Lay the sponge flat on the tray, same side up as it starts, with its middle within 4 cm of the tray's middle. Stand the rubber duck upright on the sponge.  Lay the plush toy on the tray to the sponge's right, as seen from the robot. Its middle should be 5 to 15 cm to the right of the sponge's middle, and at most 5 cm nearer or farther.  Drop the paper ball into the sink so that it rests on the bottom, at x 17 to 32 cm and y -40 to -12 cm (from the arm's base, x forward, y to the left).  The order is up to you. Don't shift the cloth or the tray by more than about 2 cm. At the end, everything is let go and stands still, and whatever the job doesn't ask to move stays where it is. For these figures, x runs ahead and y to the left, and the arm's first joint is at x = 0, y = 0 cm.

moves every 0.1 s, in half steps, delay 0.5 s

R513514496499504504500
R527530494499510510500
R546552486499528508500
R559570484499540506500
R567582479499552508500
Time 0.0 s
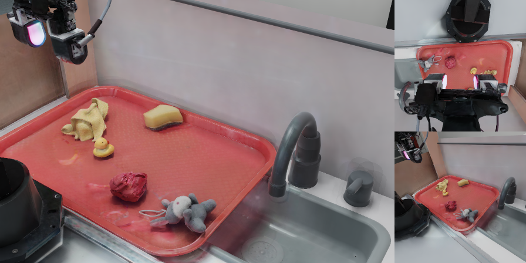C534 R456562383505600500422504563046

R570586477499560506500
R570590473499566506500
R568588473501566508500
R566586473501562508500
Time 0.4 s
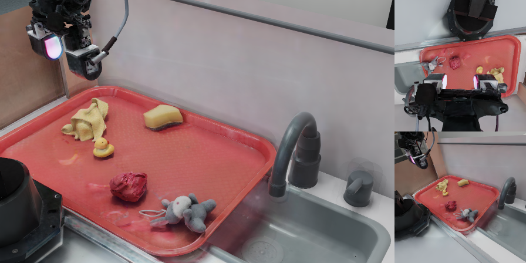C534 R462568381505600500430503571046

R564584474499556508500
R551576479499544506500
R541570481499532506500
R523564483501524506500
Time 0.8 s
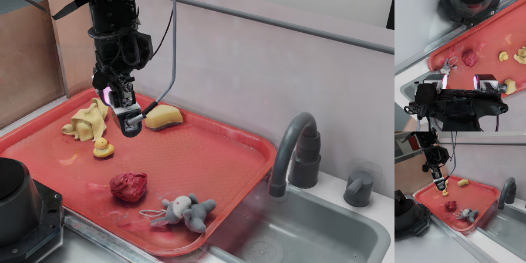C534 R477583378504600499462502592046

R506564483501520508500
R503532490499510504500
R502506500500500502500
R504498503
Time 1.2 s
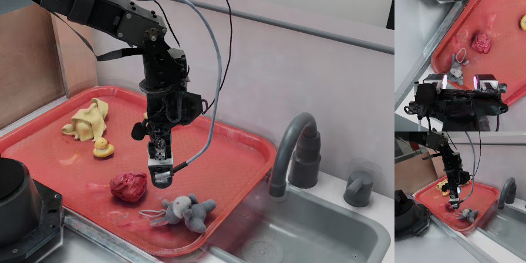C534 R489598375502600499495501600046

hold
R502504498
R502504498
hold
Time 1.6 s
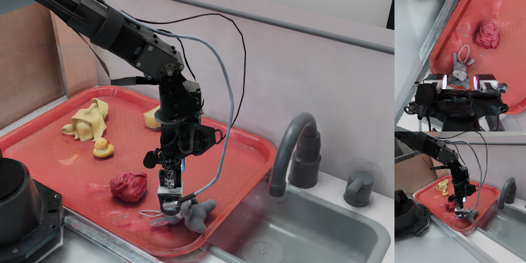C534 R491605373500600499503501600046

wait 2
R501510496
R501520496
R499530492
R497540490
R493540495
R492538501
R492534501499500504495
R488532498499500506495
R492518499499500504490
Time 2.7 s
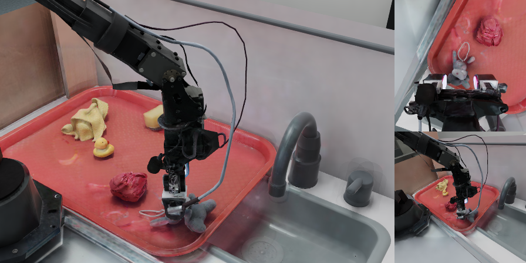C534 R493608373502600499503501600046

R498502500500500500491
R500500500500502500490
R498500500500502500490
R498500500500500500490
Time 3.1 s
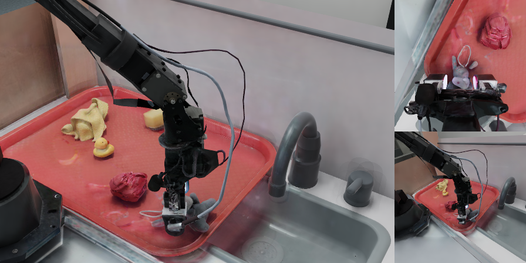C534 R492614372501600499504501600043

R498502498500500500490
R498502498500500502490
R498502500500500502490
R498502500500500500495
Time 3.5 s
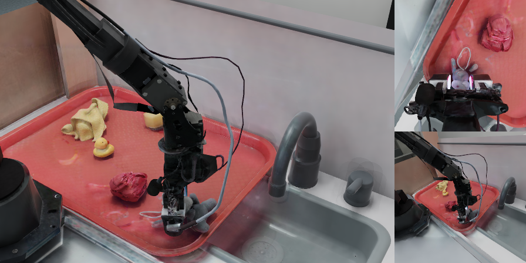C534 R492616372500600499504501600030

R496502499500500500495
R496492499500500500495
R498482500500500500505
R500472498
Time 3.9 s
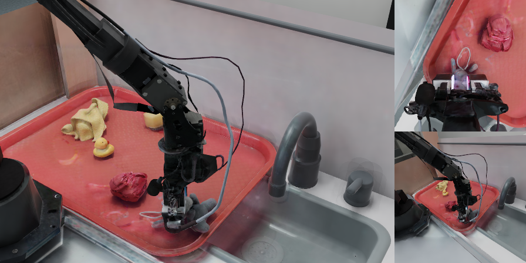C534 R492616372500600499504501600021

R498464500
R508456501
R512454500501500494500
R506476499
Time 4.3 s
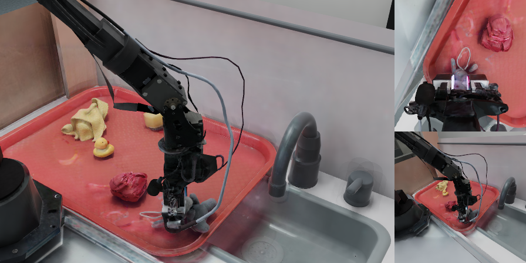C534 R492615372500600499504501600021

R496500499500502500500
R490512499
R494508499
R494504499
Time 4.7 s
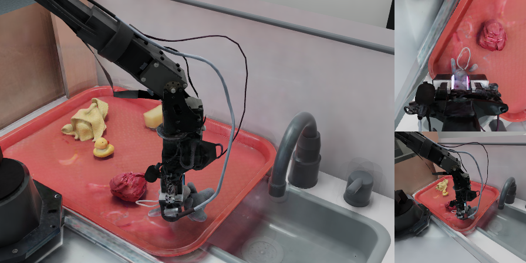C534 R492609372499600499504501600021

R496504499
R496504499
R494504499
R496502497
R496504497
R494504499
R496502499
R496502499
R496504499
R496504499
R496502497
R496502499
R496504499
R494504499
R496502499
R496504499
R496504497
R496504497
R496502499
R494502499
R496504499
R496504499
R496504499
R497486508
R496468514
R497472550
R507476584
R504498591
R503514583
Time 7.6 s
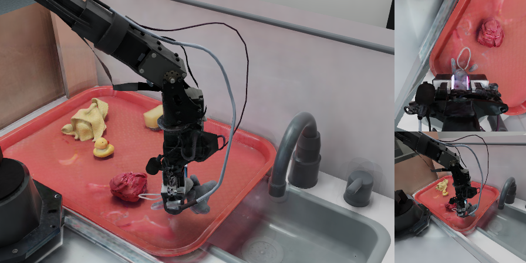C534 R492607372500600499504501600021

R500538561
R498552542
R500554518
R500550502
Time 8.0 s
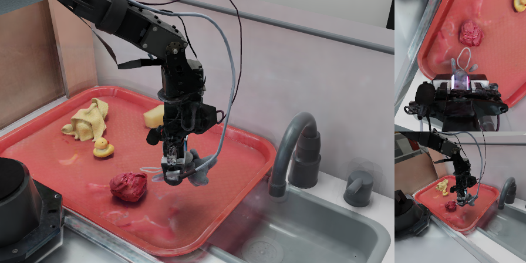C534 R492602383502600499505501600021

R493544493499500506500
R487542492497500508500
R492522497499502504525
R500502500500502500525
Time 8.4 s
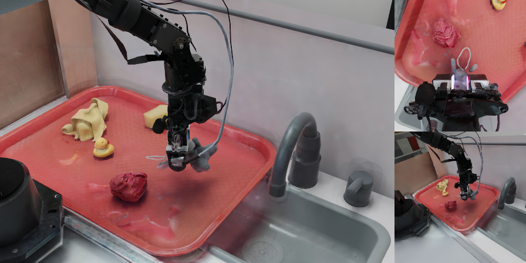C534 R493608394502600499504500600021

R502498502500500498516
hold
hold
hold
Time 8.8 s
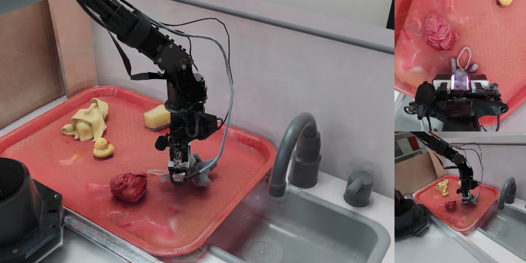C534 R493615394500600499503501600025

R500480498
R500456500
R491446525500484502500
R491436553502466498500
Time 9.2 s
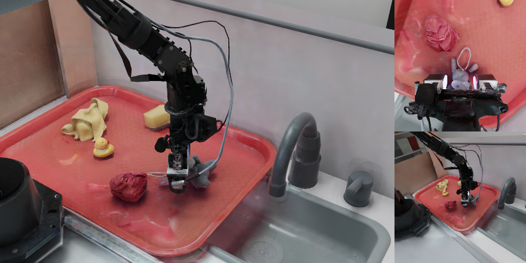C534 R493616394500600499503501600045

R480460586502440498500
R473484605502422498500
R469496611500418500500
R467500610500418502500
R469508595497434504500
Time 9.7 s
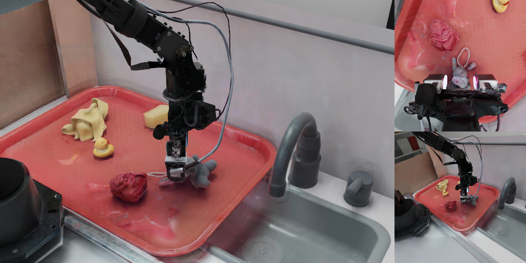C534 R492609396499600498498502600045

R472512585497450504500
R481524564500466502500
R487536551502476500500
R494524515500494502500
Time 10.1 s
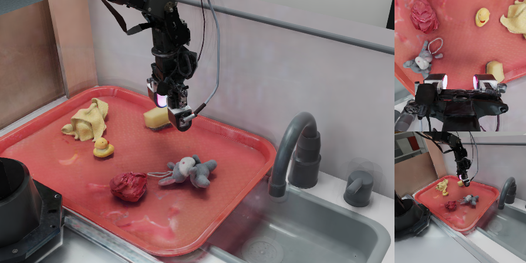C534 R487604416504600501446501584045

R497506492497506504500
R500500488498506502500
R499500496
R496502497
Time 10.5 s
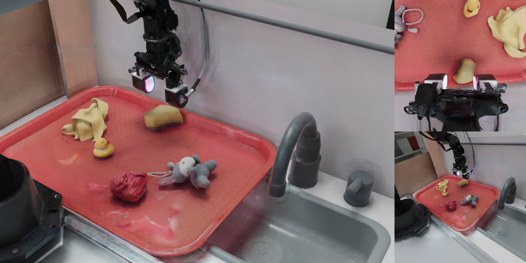C534 R483606431503600500422502562045

R497504495
R497502495
R497504495
R497502495
R497502495
R497504495
R497504495
R498504498
R497504495
R497502495
R499502496
R499504496
R496504497
R496502497
R498502498
R497502495
R497502495
R498502498
R498504498
R497502495
R499500496
R498502498
R494514499
R490522501
R488534500
R488542502
R490544499
R497542494
R497536492497500504495
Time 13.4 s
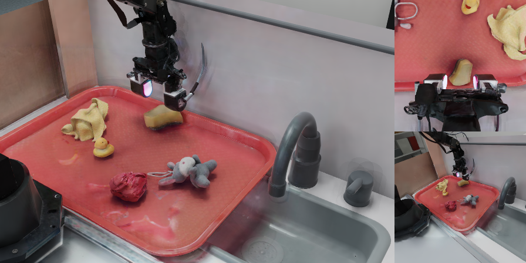C534 R482609432502600500421502561045

R493536491495500503495
R495520493497500504495
R498502500
R500498500500500500492
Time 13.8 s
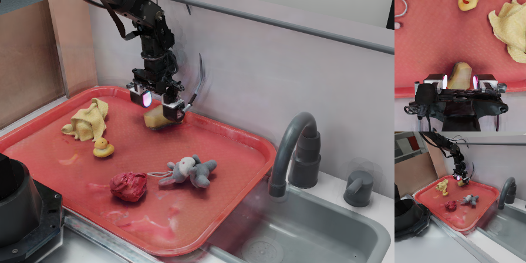C534 R481615433503600501421502561045

R498500500500500500492
R498502498500500502492
R498500500500500502492
R498500500500500500492
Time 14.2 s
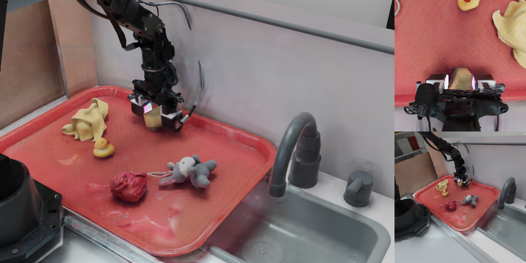C534 R481619432502600500421502562040

R496500497500500500492
R498500498500500502492
R500502498500500502492
R498502500498500502495
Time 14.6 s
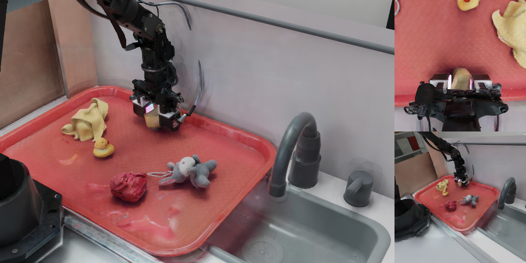C534 R481619433502600500421501562029

R496502499498500502495
R496492499500500500506
R498482498
R498472498
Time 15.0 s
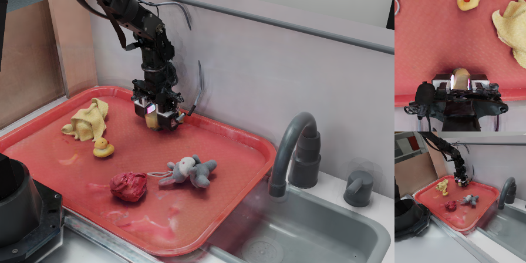C534 R481619433502600500421501562023

R498464498
R503454505
R507448509505500497500
R503472505
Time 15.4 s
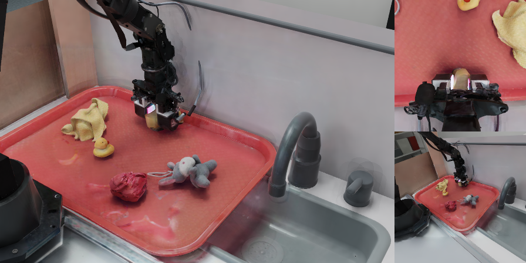C534 R481619432501600500421501561023

R498496498500500500500
R497510494
R497510494497500504500
R497506495
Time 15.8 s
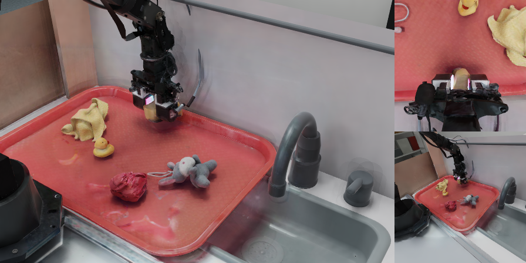C534 R481613432501600498421502561023

R499504496
R496502497
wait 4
R495488491500510500500
R492474483498518500500
R483478463498542502500
R477480448500560500500
R474492442500562500500
R477500446500562498500
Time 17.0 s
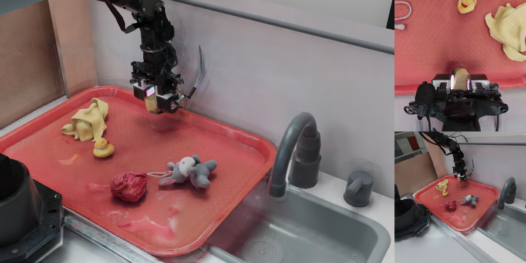C534 R481611433502600500421501562022

R482510457500556498500
R485516460500552498500
R492528467500546498500
R498536473500540498500
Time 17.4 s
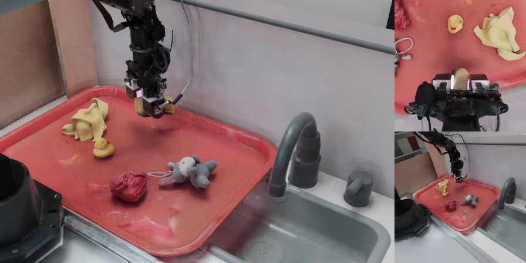C534 R476608425499600497444502583022

R498540486500524500500
R497540494500508500500
R495538495498500500500
R493536491495500503500
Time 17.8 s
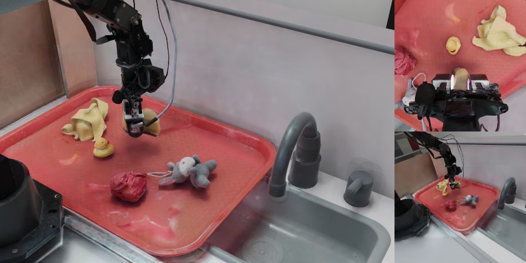C534 R472611417499600498482502598022

R497518495498500502524
R504500503500500498524
R504498503500500498514
hold
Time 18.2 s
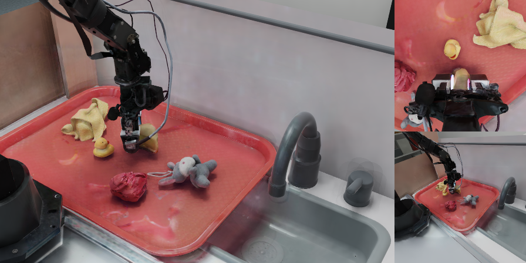C534 R473617415501600501495499600022

hold
hold
hold
hold
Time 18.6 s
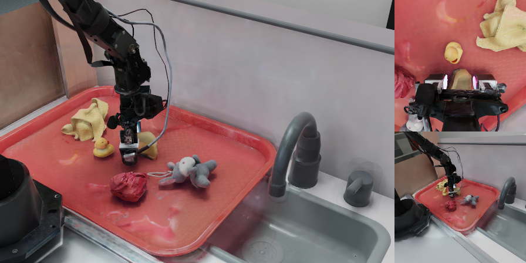C534 R472619415500600499495501600044

R500480500
R500462500
R489442494500508502500
R484418496502514498500
R465438491505516497500
R447468487506514497500
R444506480500506500500
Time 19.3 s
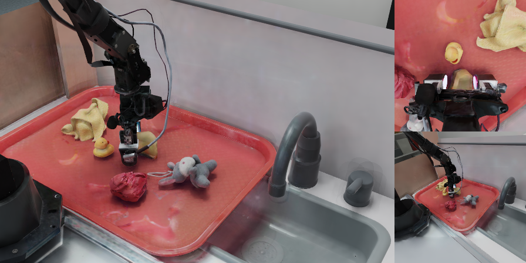C534 R472619414499600498496502600045

R454532480496502501500
R479522489
R501502496
R506496501
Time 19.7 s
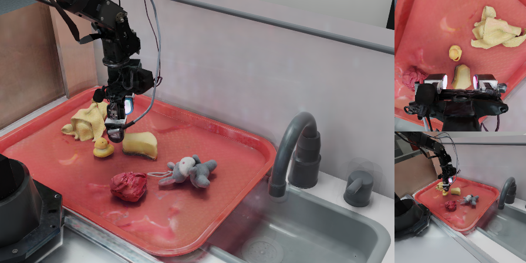C534 R468607413501600501507499600045

hold
hold
hold
R500504502
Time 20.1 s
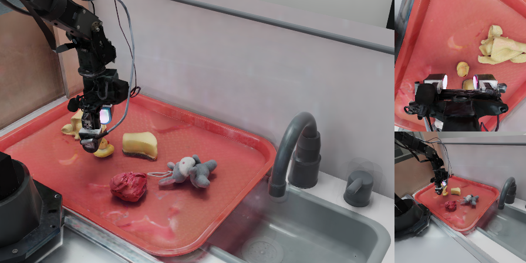C534 R461609410500600499510501600045

R499512504
R497520504
R495526505
R498528500
R499526496
R497526492495500503495
R495526489495500503495
R497514495498500502493
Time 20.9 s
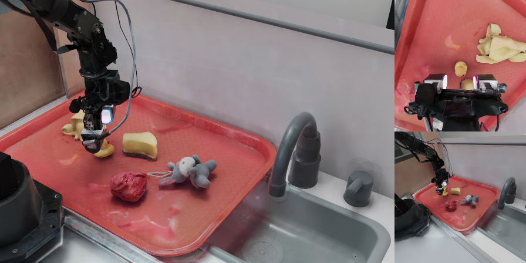C534 R461611411501600501509499600045

R500500500500500500493
R500498500500500500493
R498500500500500500493
R498502500500500500493
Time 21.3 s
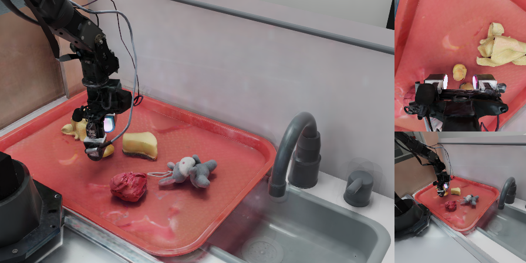C534 R461615412500600500509500600042

R500500500500500500493
R500500500500500500493
R500500500500500500493
R500500498500500500493
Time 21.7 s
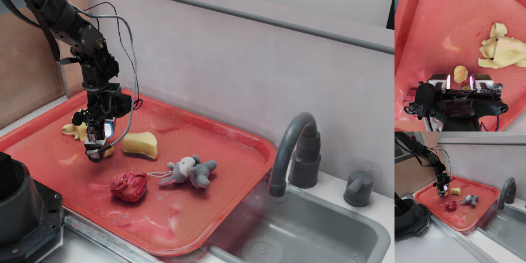C534 R461616411500600500509500600033

R500500498500500500493
R498502498500500500493
R498500500500498500493
R500500500500498500494
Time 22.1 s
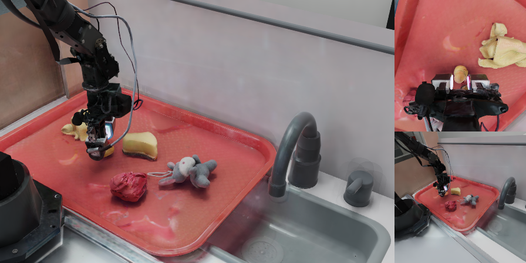C534 R461616411500600500509500600022

R500500498500500500495
R500500498500500500495
R498500500500500500495
R498490500500500500506
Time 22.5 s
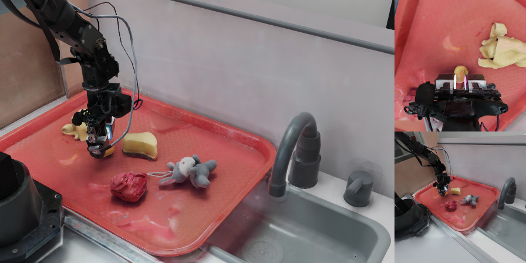C534 R461616411500600500509500600013

R500478500
R500464500
R500454500
R505448507
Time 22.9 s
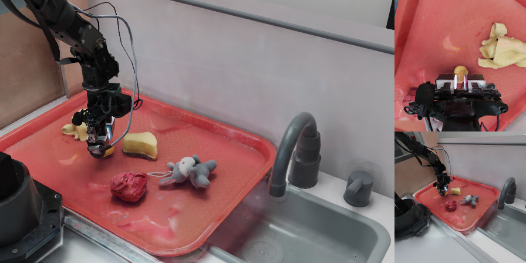C534 R461616411500600500509500600012

R507450509505500497500
R503472506504500499500
R498496500500500500500
R497508494
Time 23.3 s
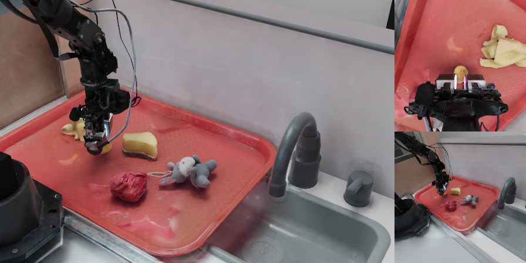C534 R461613410499600498509502600012

R497506495
hold
R498502498
R498502498
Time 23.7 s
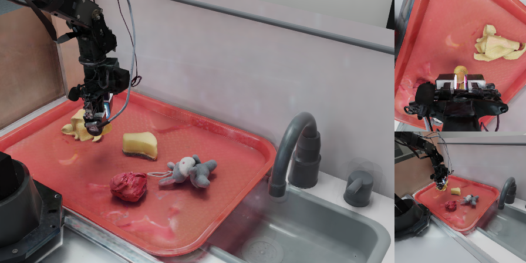C534 R461606412500600500509500600012

R499502496
hold
R498502498
R498502498
R497502495
R496500497
R499502496
R499502496
R498502498
R499502496
R498502498
R498502498
R499502496
R499502496
R498502498
R497502495
R497502495
R498502498
R499502496
R498502498
R498502498
R512500500498494502500
R528498504498490502500
R547496510500478500500
R559496510498468502500
R555504510498472502500
R547510509498480502500
R534520503498490502500
R524526499
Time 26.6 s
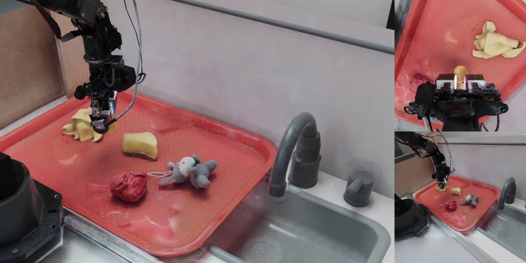C534 R465605413501600501502499600012

R506532497
R498532500498498502500
R496516499498498502534
R500500502500500500534
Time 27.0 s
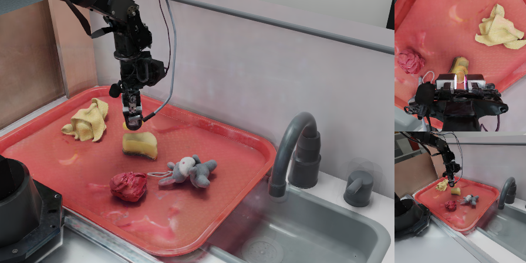C534 R474606415500600500484500599012

R500496502502500500522
hold
hold
hold
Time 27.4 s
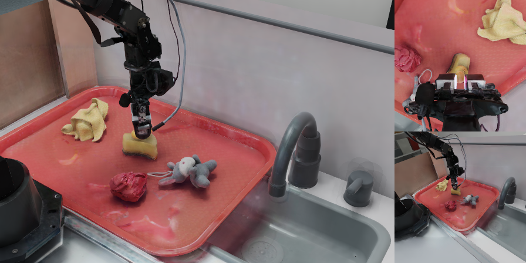C534 R477610415500600500484500599018

R500484498
R500466498
R496462473498478500500
R498456455502454498500
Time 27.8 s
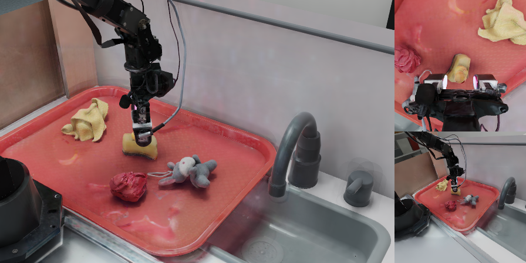C534 R477610415500600499484501599045

R497472435502442498500
R491490420500436500500
R489498420498438502500
R490500424500442500500
R489506430500452500500
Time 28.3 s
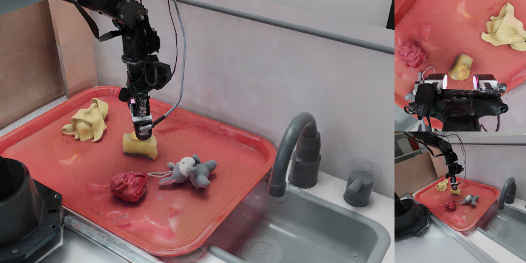C534 R476605412500600499471501596045

R491510434498462500500
R492526453498478502500
R492538467497494504500
R496522485500498502500
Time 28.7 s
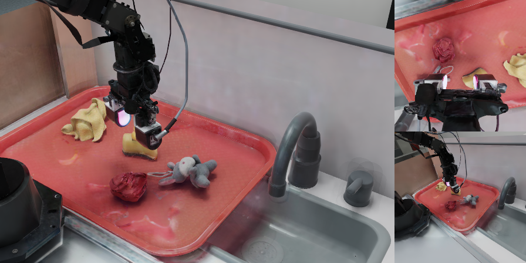C534 R475603398501600500429501571045

R500498500
R501494504
hold
hold
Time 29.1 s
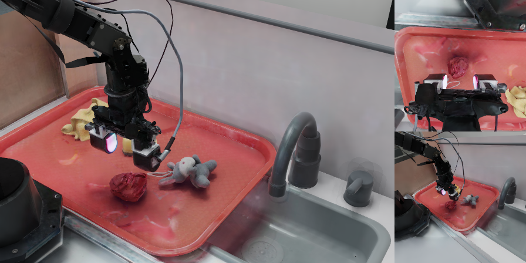C534 R474606387500600499415501552045

hold
R502506500500500498500
R502512498
R501520494
R503528492
R497536495
R494536497
R494532497
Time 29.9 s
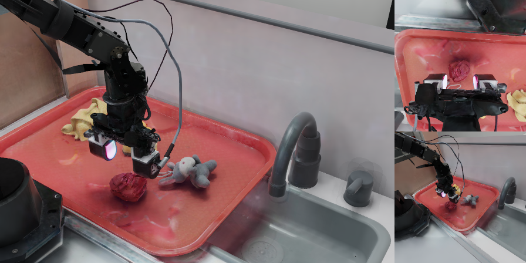C534 R474607386501600500414501552045

R494528497
R492524497
R489522494497500504500
R495512495
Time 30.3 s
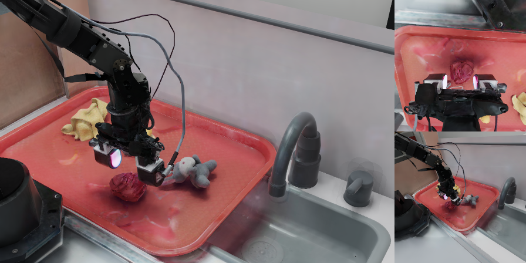C534 R475612386502600500414502552045

R500502500500502500500
R500500500500500500495
R500500500500500500495
R498500498500500500492
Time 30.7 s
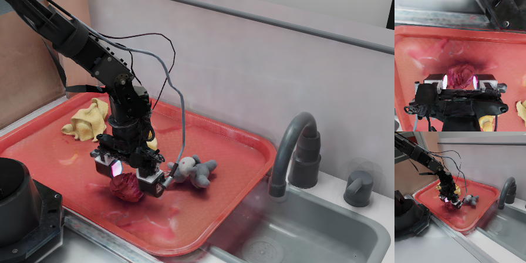C534 R475616386502600500414502552045

R498500498500500500492
R500500500500500500492
R498502500500500500495
R498502500500500500495
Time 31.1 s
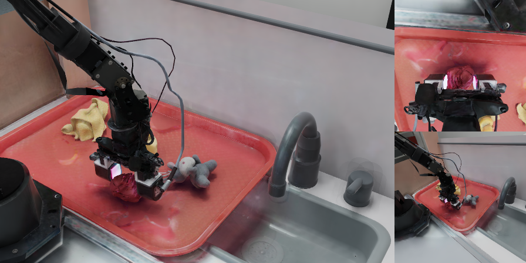C534 R474617385501600500414501552043

R498490500500500500506
R498478500
R500466500
R502458500
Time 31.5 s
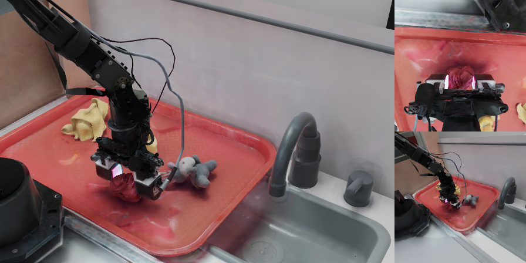C534 R474617385501600500414501552040

R508452503
R509452505503502494500
R506476503501500496500
R498498500
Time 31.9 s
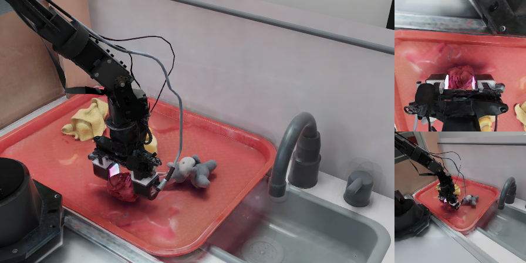C534 R473615385499600499414500552040

R495508495
R495506495
R496504497
R496504497
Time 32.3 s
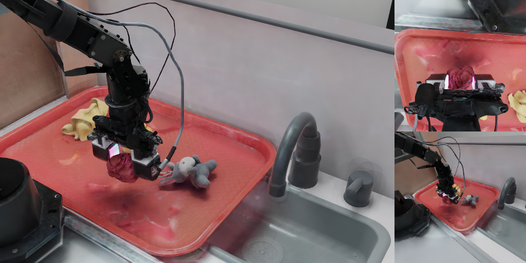C534 R474607385501600500414501552040

R497504495
R499502496
R497502495
R498502498
R496504497
R498504498
R498502498
R499502496
R498502498
R498502498
R498502498
R498502498
R498502498
R498502498
R499502496
R499502496
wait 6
R514502488500508502500
R528502474500514502500
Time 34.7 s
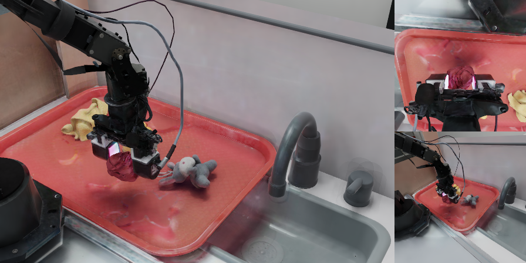C534 R474607385501600499414501551040

R551500451500536500500
R571500435500552498500
R582500429500570498500
R582502429500580500500
R580502434500580500500
R575502438500578500500
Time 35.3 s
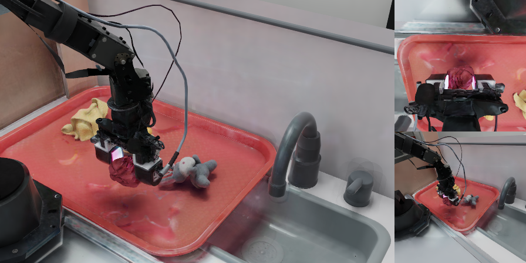C534 R477607381500600499419501559040

R575500438500578500500
R575500440500578502500
R581500438500578500500
R583500437500576500500
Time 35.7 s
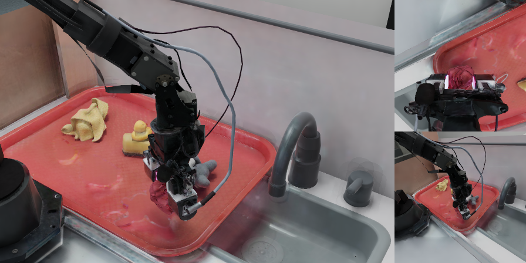C534 R492607369501600499457501590040

R595502456500568502500
R604502480502562502500
R595512525502536500500
R579518559500512500500
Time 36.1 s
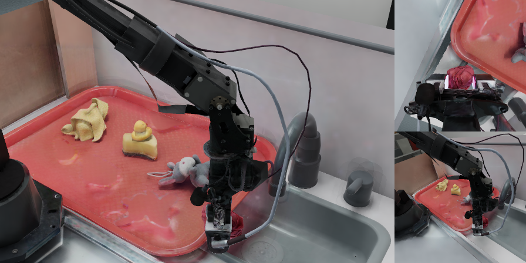C534 R508607357502600499514501599040

R551542568
R531560555
R505570519
R497570494501500504500
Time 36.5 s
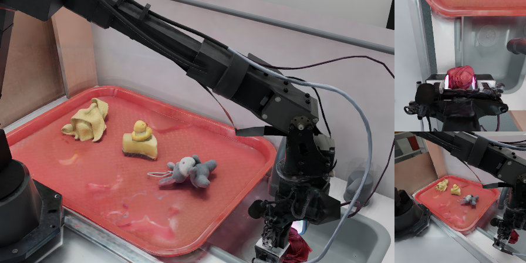C534 R530607350502600499562500578040

R499528490502502502514
R503496492500502500507
R506486497
R504494501
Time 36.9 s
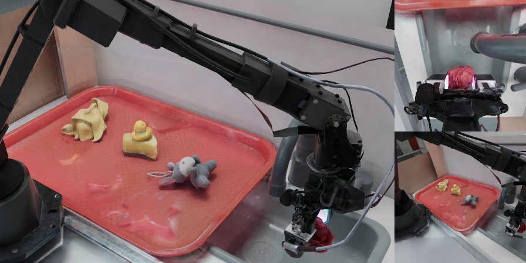C534 R536615362500600499561501579040

R502498500
hold
hold
hold
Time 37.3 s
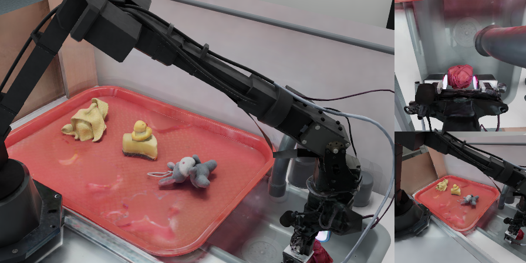C534 R536622360499600499562501579045

R502484500500498500500
R502468500500496498500
R501444504
R503424506
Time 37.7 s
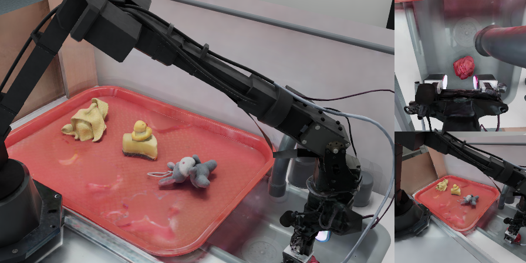C534 R536622360499600499562501579045

R506412501501502496500
R505410497
R506414497
R508418499501500494500
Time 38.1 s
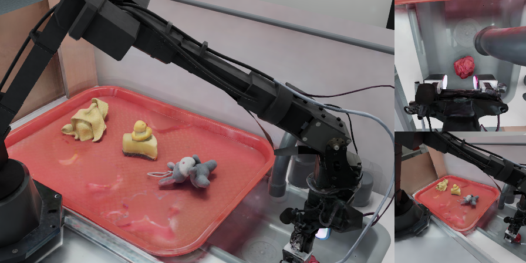C534 R536619360498600499562502579045

R504462501
R498504502502500500500
R497514504
R498506502
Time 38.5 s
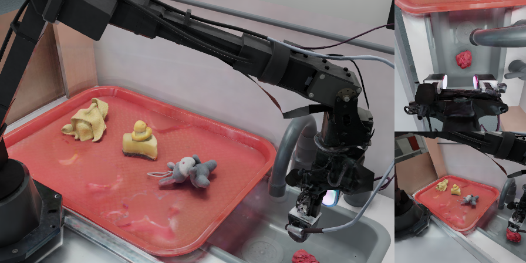C534 R536603360498600499562502579045

R498504502
R497502504
hold
hold
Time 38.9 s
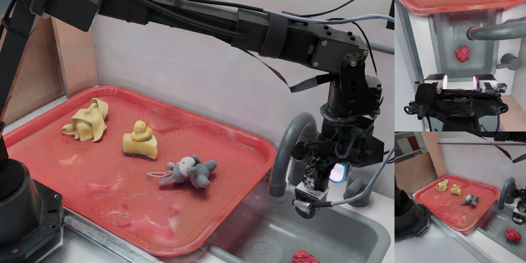C534 R537596360500600499562500578045

hold
hold
hold
hold
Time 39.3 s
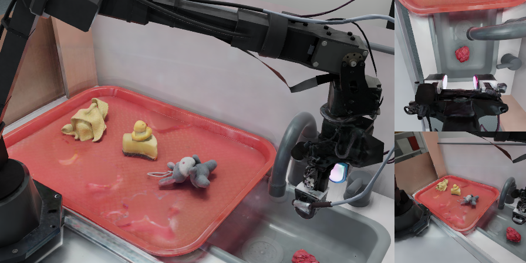C534 R537596360500600499562500578045

hold
hold
hold
hold
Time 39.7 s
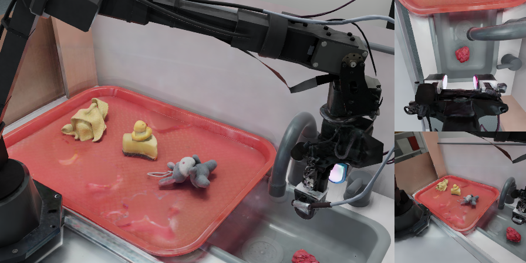C534 R537596360500600499562501578045

hold
hold
hold
hold
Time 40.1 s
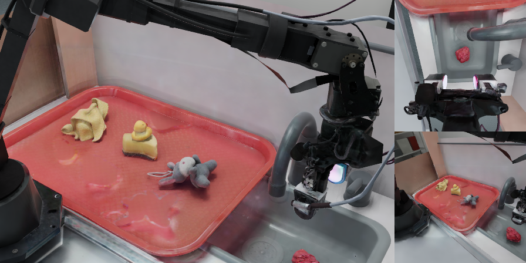C534 R537596360500600499562501579045

done
